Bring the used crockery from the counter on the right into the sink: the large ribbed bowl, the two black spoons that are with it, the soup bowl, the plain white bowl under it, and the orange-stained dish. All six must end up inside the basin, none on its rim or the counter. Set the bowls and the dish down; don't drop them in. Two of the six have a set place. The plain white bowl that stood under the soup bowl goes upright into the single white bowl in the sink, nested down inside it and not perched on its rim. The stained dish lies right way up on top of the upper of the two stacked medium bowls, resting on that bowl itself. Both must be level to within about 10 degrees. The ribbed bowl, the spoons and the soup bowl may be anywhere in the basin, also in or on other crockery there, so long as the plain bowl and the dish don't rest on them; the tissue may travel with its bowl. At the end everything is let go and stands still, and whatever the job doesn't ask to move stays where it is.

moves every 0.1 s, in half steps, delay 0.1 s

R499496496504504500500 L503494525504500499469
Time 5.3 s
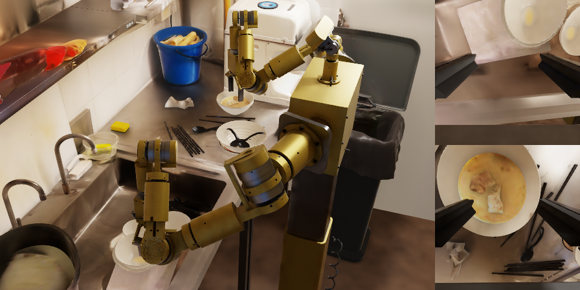C535 R521784758503600499540498408092e532737714 L448793533498600503536498593091e460747487

R498494494509508501500 L505484550509498496469
R493490488511512500500e496478435 L509474589515498494477e478470526
R490486485515514500500e499472421 L515468613519498493500e475464534
R484484470516514502500 L515466613519498494500
R487488473518514502500 L521466619521500494500
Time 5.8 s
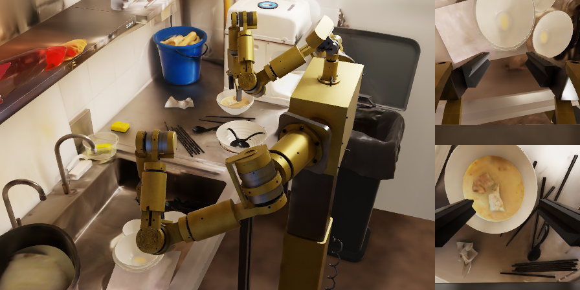C535 R519781756503600509528508404092e532734703 L451789552503599514534485593058e456744494

R489490478518514502500 L529470622519500493500
R489492478517516500500 L533470622519500493500
R489494478517516500460 L539472620520500492500e495494558
R489496478517516500460 L544474616519500493500e500498554
R489498478519516499460e520532486 L549478612517500493500
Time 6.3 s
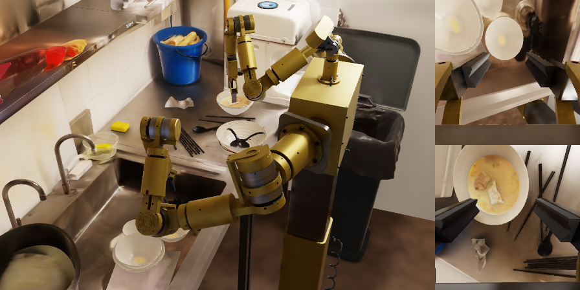C535 R516777751505597525511525404074e536736691 L460782583510594532532467589058e455743510

R489500478519514499475e520538496 L554480614519500493500
R492502486520516501493 L559484610519500493476
R491502482519516499500 L564486606517500493476
R492504480519516499500 L571488603515500494483
R492504480517516500500e510522504 L575490602515502494500
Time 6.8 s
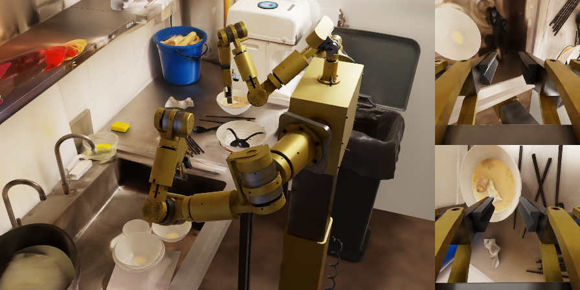C535 R514776746510591541494541409040e540741686 L474777612514587547528451583033e458746525

R491506478517516500500e508522514 L580492599515502494500
R489504489521516498500 L583496596515500494500
R491508484518514497500 L588498592515502494500
R492508480517516500500 L591500589513502495500e553532563
R492508480515514500500e499500503 L594502585511502496500e559532563
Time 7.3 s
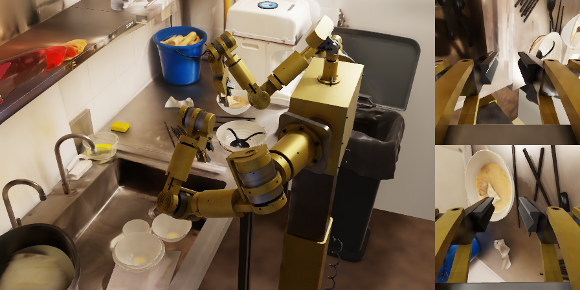C535 R511777741518583553479556420040e542743685 L494775637518579558526439575032e466751539

R491506482514512499500e495496509 L602504582512502493500
R493504494512510497500 L581504563509502494500
R495504493507506497500 L561506545506502498500
R498504494 L529502523
R500504496 L509500505
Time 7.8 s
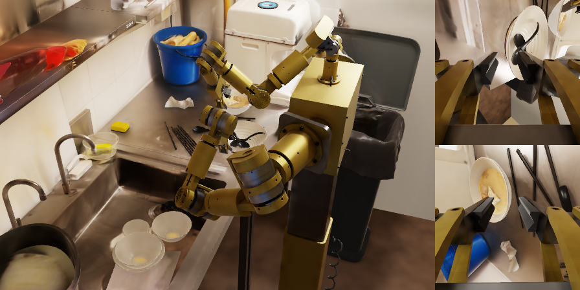C535 R510777738524576560471565429040e542742685 L514776654522573564525432569032e478757550

R501504497
R500504500 L496500501
R500506500 L496500501
R500506500
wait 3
R504516511 L501516513
R509530522 L504530526
R514544529 L510542530
R515548533 L512546536
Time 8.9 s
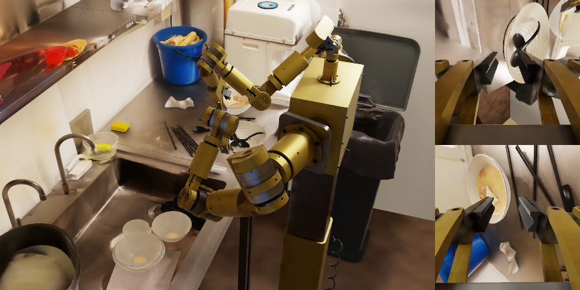C535 R510781740523576560471565429040e543745686 L514780658521573565524432569032e480758551

R514542531 L513540532
R513536527 L512534525e502500499
R510526520 L510526520e495496498
R509520516e507522519 L501522513
R506512509500500500460e504514516 L500510506500500500467
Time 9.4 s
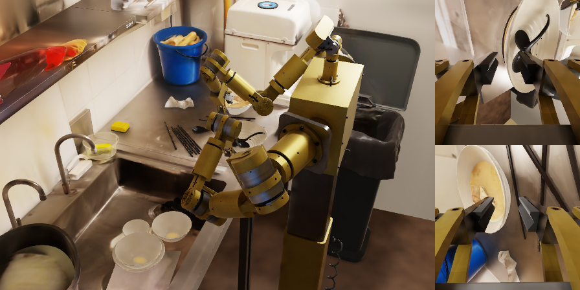C535 R513790746524576560472565429040e546753689 L518788665522573565524432569032e482760551

R502504506500500500460 L503504501500500500467
R501500502500500500471 L502502499500500500478
R501500502500500500491 L501500502
R500500500501500502494
R500500500500500500494
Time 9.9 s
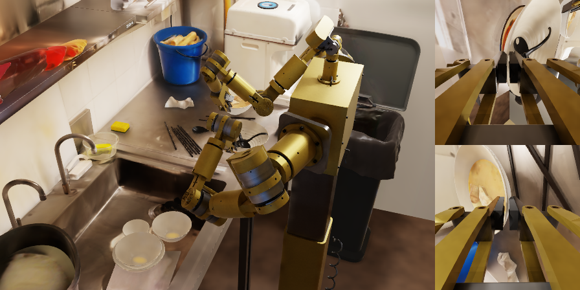C535 R513791748523576560472565429006e546754691 L518788666522572565523431569003e482760552

R500502500500500500494
R500492500 L499492498
R500482500 L499482498
R498466501502500499494 L498466494502500499497
R498456501504500499494 L496454491504500499497e473478496
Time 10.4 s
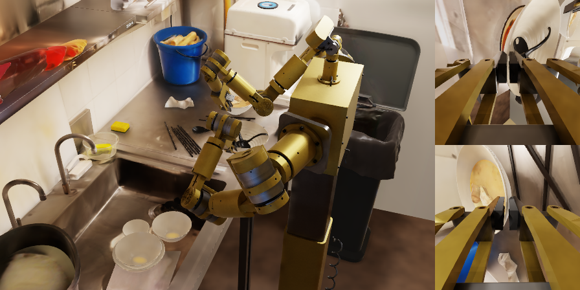C535 R514789747524576560472565429006e546754691 L518787665522573564523432569003e482759552

R498454501506500498495 L494450491506498498497e472476494
R498454501506500498495 L489454489506498500498
R497472499 L495474493
R496492500 L497490499
hold
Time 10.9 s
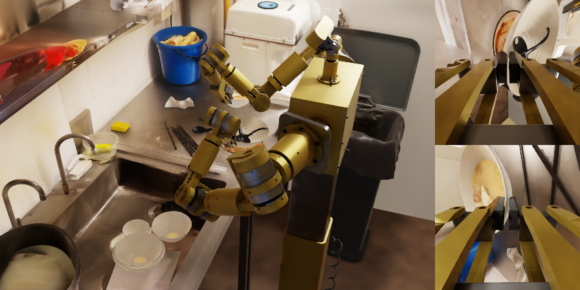C535 R514780748526574562472568432005e543749691 L517779662523571567523430567002e477756551

hold
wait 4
R480494488500486500495 L478498489
R463490476500472500495 L454498477
R447488463500460500495 L419498459499496498498
R435486455500452500495 L398496448499494496498
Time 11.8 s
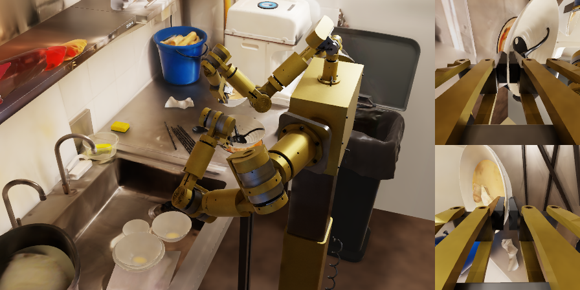C535 R508778745516574566483568428005e544749689 L511778659523571567522429567002e474756547

R436488448500448500495 L385496443499494498498
R439488445501448502495e513518506 L380496442499494498498
R442490441501450502495e507518517 L381496440499492496498
R443488447503450501495 L383496439499490496498
R446490440502450499495 L385498434499490498497
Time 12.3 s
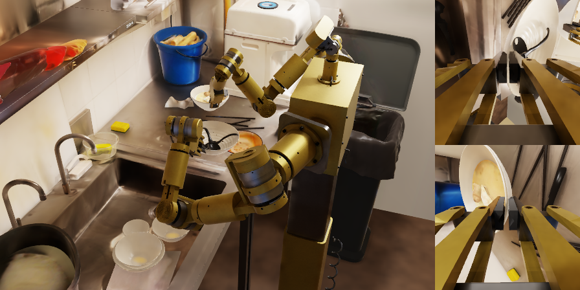C535 R492776730485574566518567428005e548753687 L484777644523571567518429569003e465754530

R450492434500450500495 L390500430497488499497
R454496428500450500495e502514521 L392502424497484499497
R458496426500450500495e498512529 L396500423499484498497
R460494427503450501495 L400504417499482498497
R464496420501452502495 L403506412499478498497
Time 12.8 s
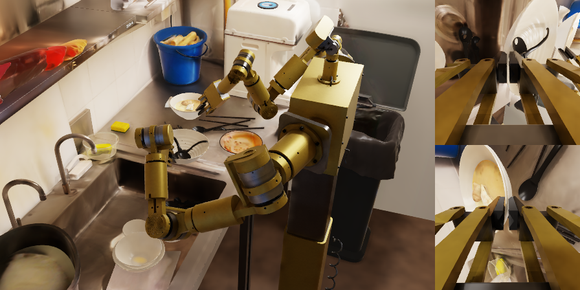C535 R479774711457574552549567445005e550757690 L457776626515571569509430570003e460752513

R467500412500450500495e500510522 L409510407499476498497e510512427
R472504408500450500495e494506528 L412512404499474498497e516514427
R475502409501450502495 L420514401499472498497
R479504403500450500495 L424514397499470498497
R486508394500450500495 L429516392500466500497
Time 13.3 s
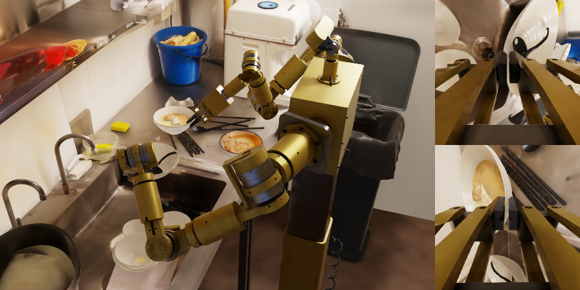C535 R470774687437574526569568474005e551759694 L434778603501571571493429570003e463754493

R491510390500452500495e494502524 L434520388498464501497
R494512386500450500495e488498530 L439524384497464499497
R488508393503450501495 L442522385497464499497
R492516387500452500495 L442524385498464501497
R497520383500452500495 L443526385500464500497
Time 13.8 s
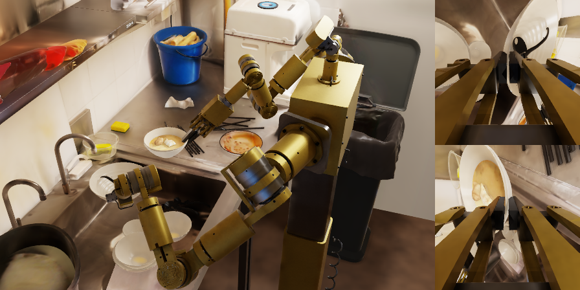C535 R467777657432573495573568508005e551761697 L417781575478570567470429564003e473757472

R500534382500452500495e497502519 L446536386499460498497
R503548383499454498495e497504520 L446542390497458499497
R504554408502464499495 L451560403497458499497
R509554421500472500495 L453576413499456498497
R513560430499476498495 L471596443499462496497e562562521
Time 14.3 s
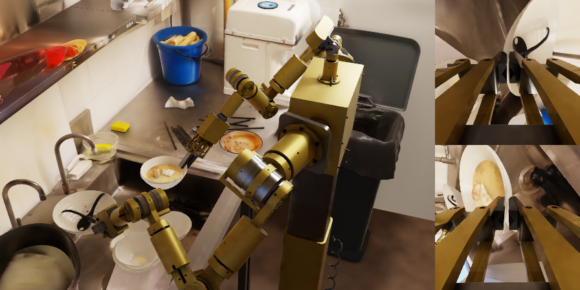C535 R467787627439573469564568536005e552762699 L400790548453570554449429548003e488761461

R515566436501480497495 L483608468499470496497e560568538
R518570441502484499495 L497602493501482497497
R521570444500486500495e514514503 L504596499503488497500
R520566453499490498495e511512506 L508586499500492496494
R515562466502492499495 L511576500500494496492
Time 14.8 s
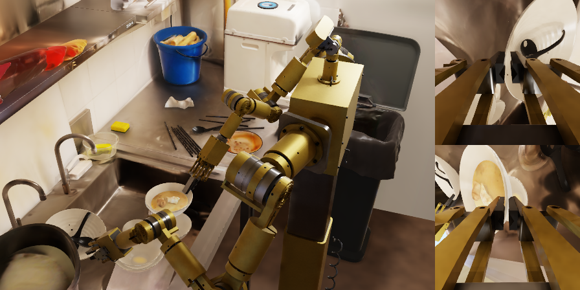C535 R472804611446574459557568546005e556766699 L395812542443569543441428537009e501774466

R510534481 L507542502501496497491
R506512493 L506520500501498497490
L503504501500500500490
L502504499
hold
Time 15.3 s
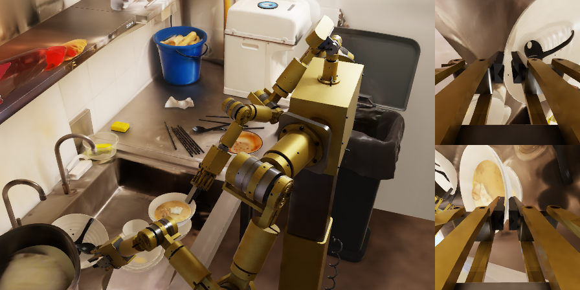C535 R473811608447574459556567548005e558768699 L396820542442570542439429535010e505777468

hold
R499516498501500502495 L506484500499502498490
R498534494502500506495 L510466498499504498490
R500546496 L509452496501506502492
R506550498501500502495 L507446495501508502493
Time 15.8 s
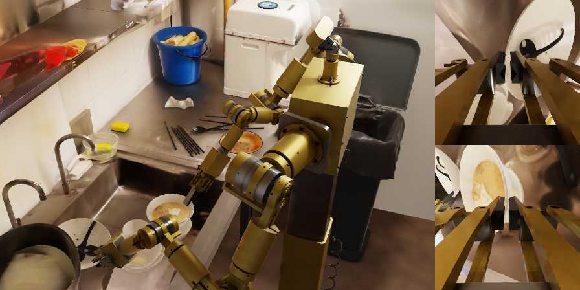C535 R472814607445573459554569548005e559769699 L399818541445572543437431536006e504775466

R503540501 L510446498499514503494
R503528501 L510444503499518503500
R501520502e494498511 L511450506499520503500
R501518502e492496512 L506454509499522503500
R499508503503500501523 L501476504499514503498
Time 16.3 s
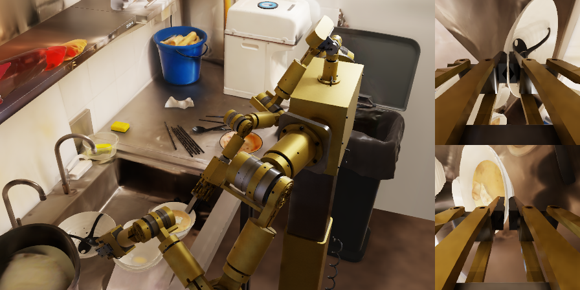C535 R473822606445572459554569548005e562771700 L403805543452571551444430545002e499768460

R498502501503500501523 L494488496
R500500500500500500519
hold
hold
hold
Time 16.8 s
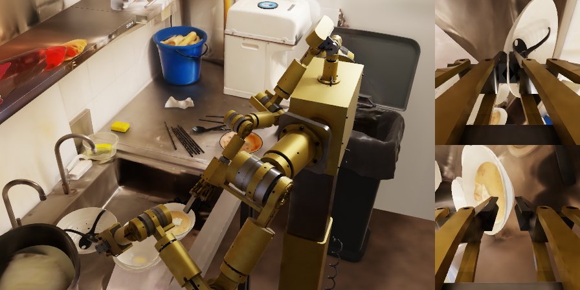C535 R473822607444572460554569549026e561771701 L403803543453571553447430547002e496766458

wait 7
R507484506 L501500514500506500498
R514466514 L504502531500510500498
R520450518 L505500550500518500498
R521442522 L509500565500524500498
R508422525501502497500 L507498577500528500498
R494406528502506493500 L506498586501530502498
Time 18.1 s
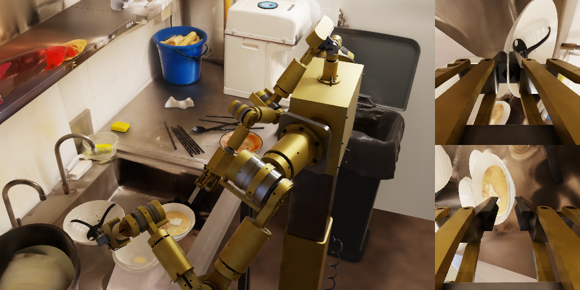C535 R478812611445573460555568549026e559769702 L405804555462571559454430555002e490765462

R472386528503508490500 L504496587501530502498
R464378527504510488500 L507496588500530500498
R458384551502514488540 L508494590500532500498
R457396571503516490540 L506494592503532501498
R459426596503520490540 L506494590503530501498
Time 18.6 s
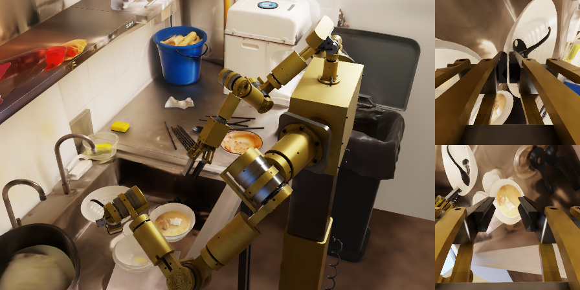C535 R472786622451581467567559545047e545753698 L408805576481572567473431567002e477762476

R461446608503522492523 L508494591502530499498
R464464620503522492511e469462551 L509494593500532500498
R464472622503522492500e475470555 L509494593501532502498
R467478629504524494500 L508502585503528501498
R472480625503524492500 L508512574502524499498
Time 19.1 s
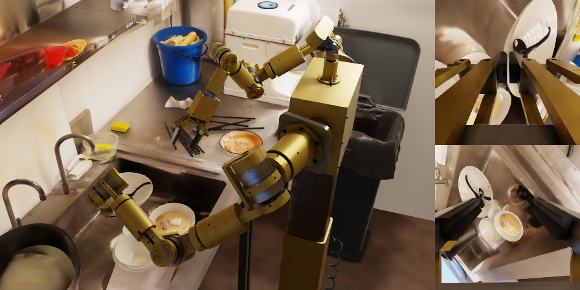C535 R464776651453586479579551533078e537742708 L411807598500572569494431572002e465758496

R479482627503522490500 L506526553502516499498
R486480628503522490500 L503536540502512499498
R496482631503522490500 L502548521499508498498
R502484630504520490500e494484545 L501550514
R509486630504520490500e496484545 L501548508
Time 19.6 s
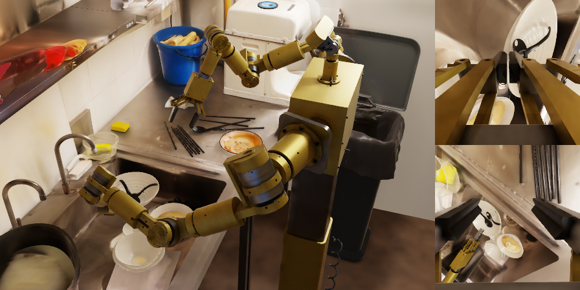C535 R461771683458590490589543518078e534736721 L411816608509572569503430572002e461755509

R516486623502520488500 L503544503500502500498
R522488627501520487500 L503536501
R527488627501520487500 L503532501
R532490625501518487500 L503522501
R538490623501518487500 L503516501
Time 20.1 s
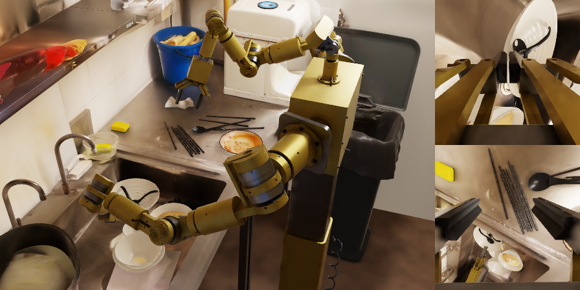C535 R467769715469595498595531503078e534731735 L411825609509572569504430572002e462756513

R534492601502516488500 L500514500
R527494578502512493500 L500512500
R512496541500506496500 L501506502
R504498516
hold
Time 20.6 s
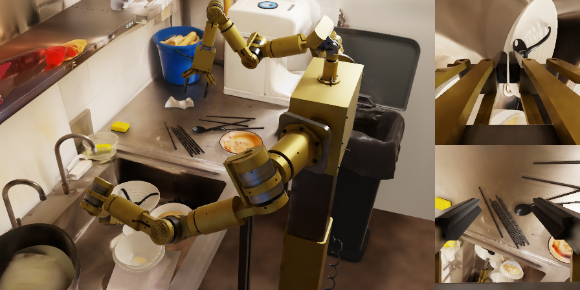C535 R474767734476597502597524493078e536728746 L411828609510571569504430571002e462756513

hold
hold
L500500500499500498522
L502500499499500498522
L500500500500500500518
hold
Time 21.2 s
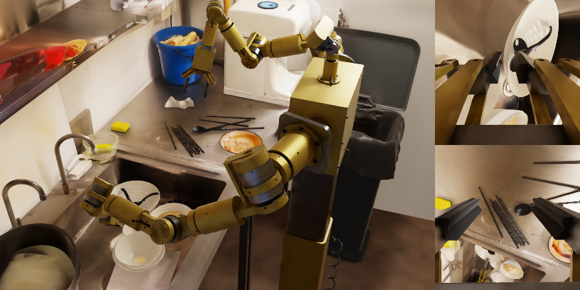C535 R474767734476597502597524493078e536727746 L412828609510571569504430571021e462756514

hold
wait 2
L499484487
L499470475
L494456464
L495446459
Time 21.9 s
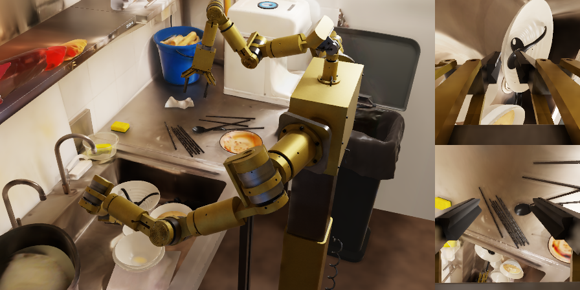C535 R474767734476597502597524493078e536727746 L411823606510571569505430571022e462756511

L503422480499502503500
L516404502498506505500
L529394525498510507500
L534386538497510508500
L556394534497512508500
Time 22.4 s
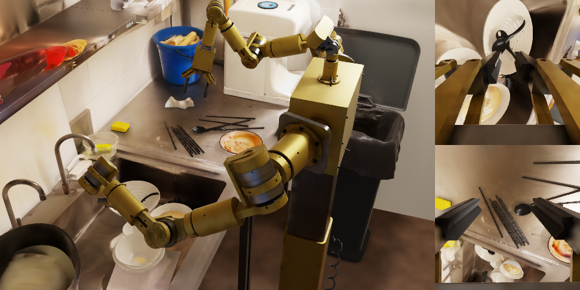C535 R474767734476597502597524493078e536727746 L417801605512573567508432573022e460753507

L578404527498514507500
L591432511500514504500
L595454501501514504500
L593476502501510502500
L590490505500508500500
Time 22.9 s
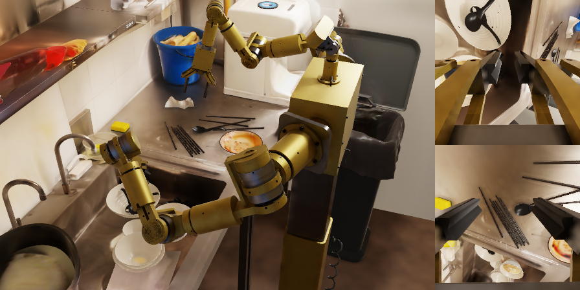C535 R474767734476597502597524493078e536727746 L438782610516574565519433572022e459751508

L603498526502506499500
L615502545504504500500
L619508556
L618512563504502499500
L616510570
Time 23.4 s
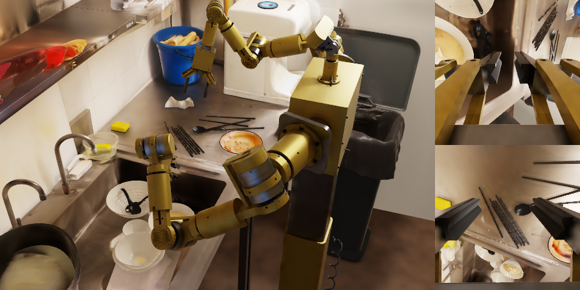C535 R474767734476597502597524493078e536727746 L464782619518573566520432570022e465759512

L614512571504502499500
L612512576506500500500
L610514577
L613516578504500499500
L612514580506500498500
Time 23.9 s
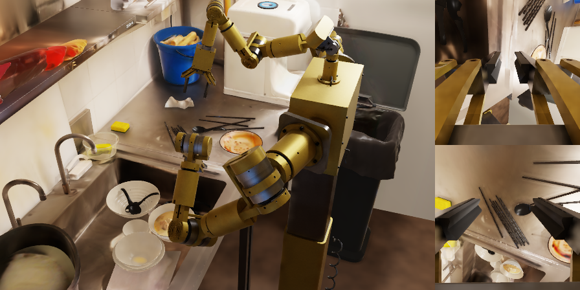C535 R474767734476597502597524493078e536727746 L491785638517570569518429568022e475767526

L612514580506500498500
L607514580504498499500
L589512566
L569508550504500499500
L536504525e528508517
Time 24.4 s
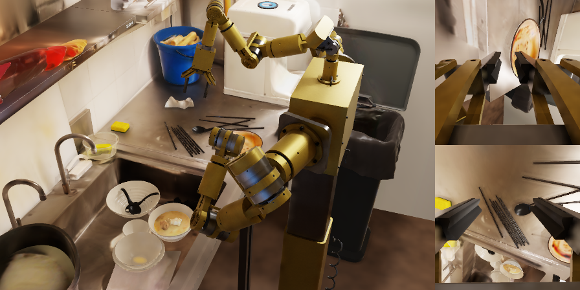C535 R474767734476597502597524493078e536727746 L515788657516567572516426566022e489772541

L515504505
hold
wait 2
L503518518
L508536536
L512542541
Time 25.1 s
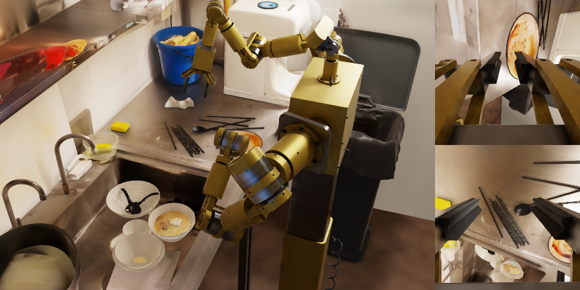C535 R474767734476597502597524493078e536727746 L518791662516566573514425565022e493773543

L512540541
L510532530e495492509
L506524521e487490505
L497514510498500501477
L499504503498500501477
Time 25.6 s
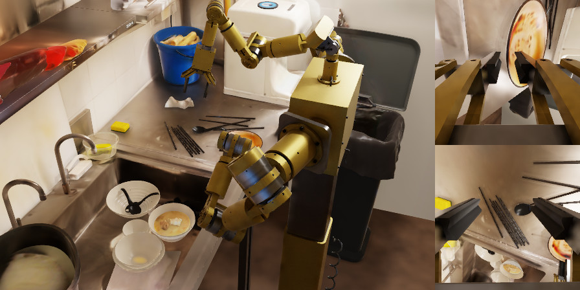C535 R474767734476597502597524493078e536727746 L521799670516567573515426565017e494773545

L500498500500500500487
hold
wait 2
L500492500
L500482500
L501470502510500498496
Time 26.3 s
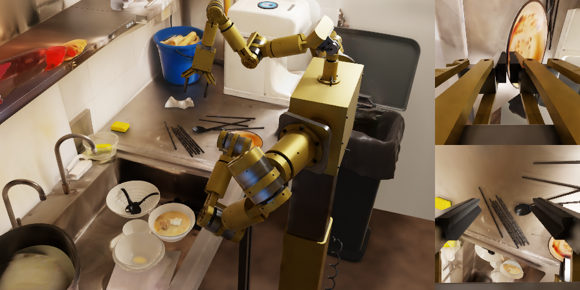C535 R474767734476597502597524493078e536727746 L520798670516567572514426566004e494773545

L501460502516500498496
L499466498516500496500e487510468
L500466500516500496500e487508468
L495482498508500499500
L497496497
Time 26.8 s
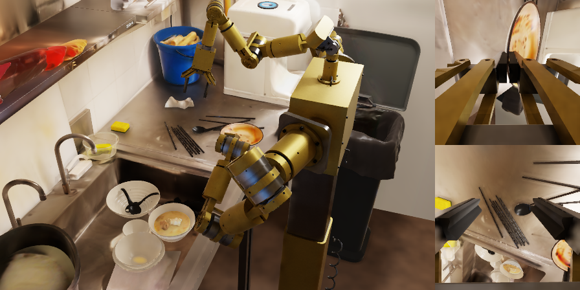C535 R474767734476597502597524493078e536727746 L520789670518557580513418556002e492774540

hold
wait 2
L478496487
L454492475
L419488459499498498498
L395482447
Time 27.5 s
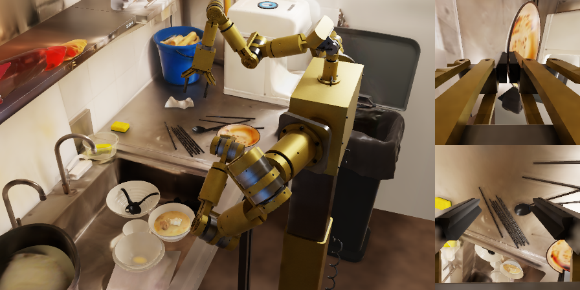C535 R474767734476597502597524493078e536727746 L515788666519557580512418556002e488773535

L382480435
L385484427
L391490416500498500498
L397494409
L404500400e483492408
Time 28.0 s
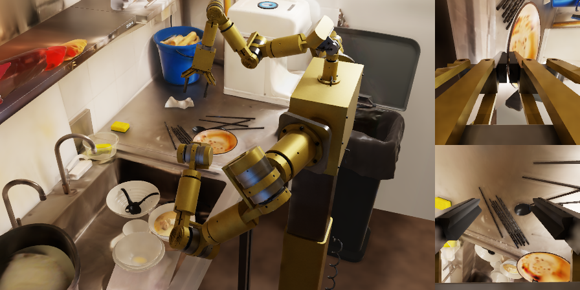C535 R474767734476597502597524493078e536727746 L490785648520557580512418556002e475769516

L414504392499498498498e495496407
L428508389
L429510386
L432514383498500501498
L432514383
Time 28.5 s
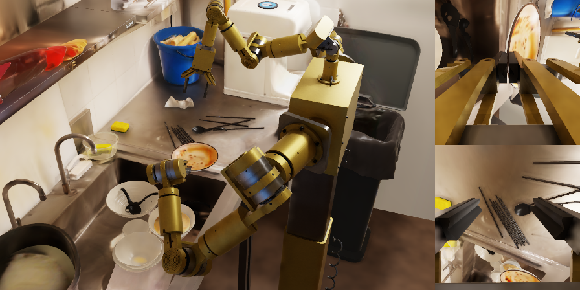C535 R474767734476597502597524493078e536727746 L471785621521556580513417555002e473765492

L432514383
L434514382
L434516382
L436516383497494499498
L439520384499490498498e534488439
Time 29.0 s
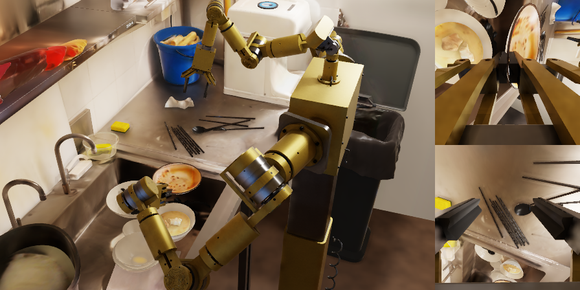C535 R474767734476597502597524493078e536727746 L455788592521557580513418555002e477760470

L441524384499488498498e537490442
L444530387499484498498
L445532384499482498498
L452542384499478498498
L452548385497472499498
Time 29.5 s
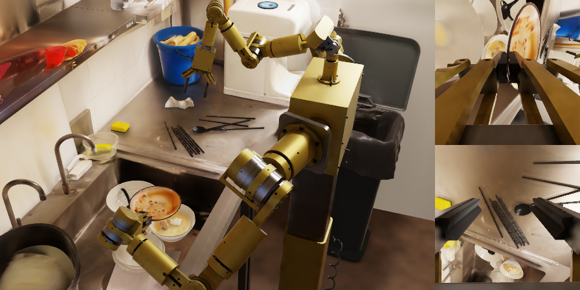C535 R474767734476597502597524493078e536727746 L440794563511556582507417556002e487756456

L465558400497478497498
L475566415499484496498
L482564443501490497498
L488560459
L494532481
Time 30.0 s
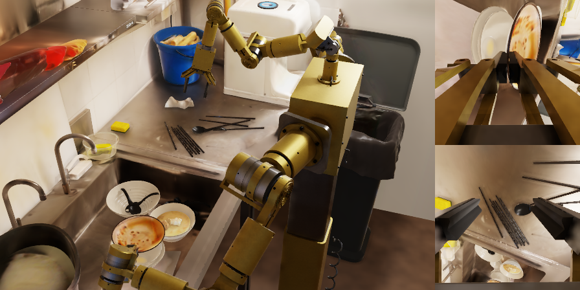C535 R474767734476597502597524493078e536727746 L432810541499557582498418557002e498757448

L499508496
hold
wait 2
L493516498497500503498
L488532498495500509498
L494528500494500507498
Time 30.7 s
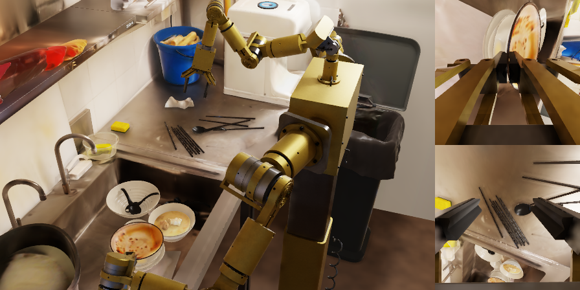C535 R474767734476597502597524493078e536727746 L430814539498558581499419558002e498758449

L502520499494500502498
L502516499
L502516499
L500510500
L501504502
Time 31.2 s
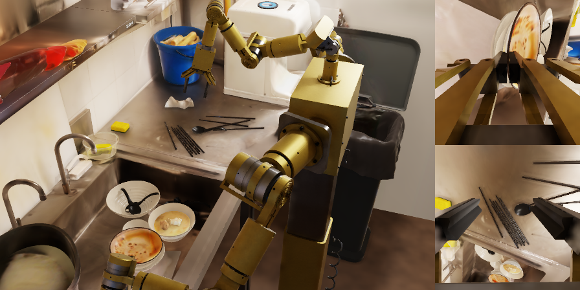C535 R474767734476597502597524493078e536727746 L430819539496560580501420560002e499759450

hold
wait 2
L500500500500500500514
L500500500500500500514
L500500500500500500512
hold
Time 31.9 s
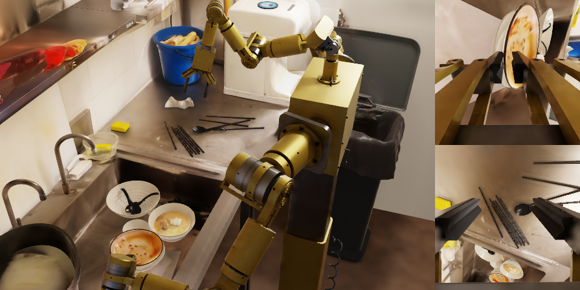C535 R474767734476597502597524493078e536727746 L430819539496560580501420560013e499759450

hold
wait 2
L502492488
L501484476
L499478466
L500474463
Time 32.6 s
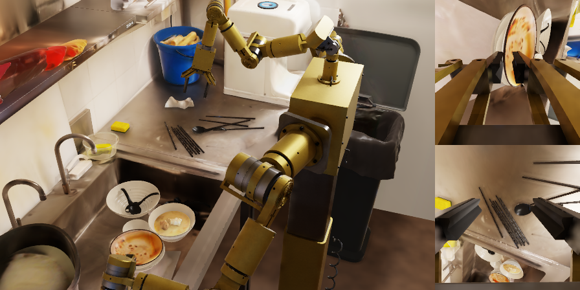C535 R474767734476597502597524493078e536727746 L430817537497560580501420560014e499757449

L501450465493500498540
L501428470487500499540
L498408479478500500540
L499400486475500497525
L496416491478502500513
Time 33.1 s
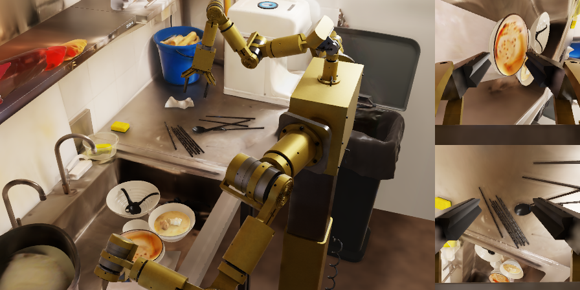C535 R474767734476597502597524493078e536727746 L431800530498568573498427568060e497746442

L493436492484502502505
L496466495493502503500e483480500
L493486498e494500502
hold
hold
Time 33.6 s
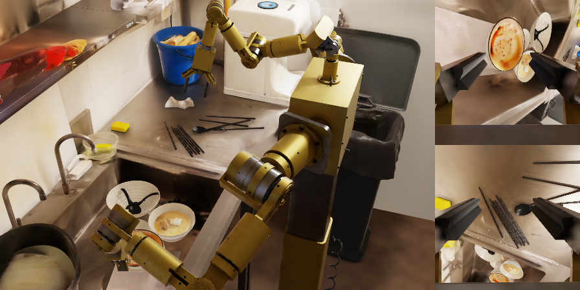C535 R474767734476597502597524493078e536727746 L430790529498575567499433575068e491736440

hold
hold
hold
hold
hold
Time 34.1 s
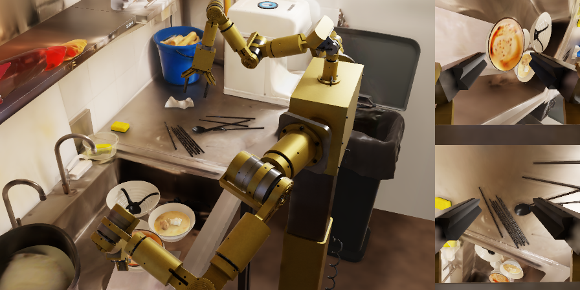C535 R474767734476597502597524493078e536727746 L430790529498575567499433574068e491736440

hold
hold
hold
hold
hold
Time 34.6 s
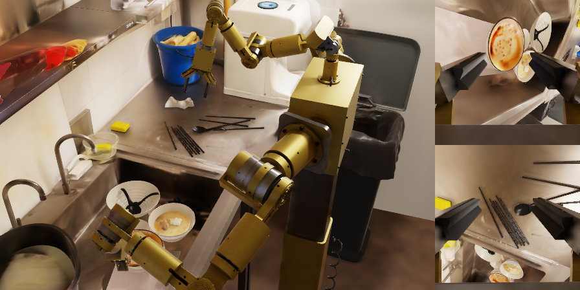C535 R474767734476597502597524493078e536727746 L430790529498575567499433574068e491736440

hold
hold
hold
hold
hold
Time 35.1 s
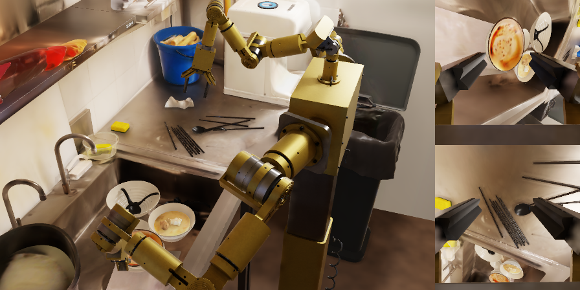C535 R474767734476597502597524493078e536727746 L430790529498575567499433574068e491736440

done
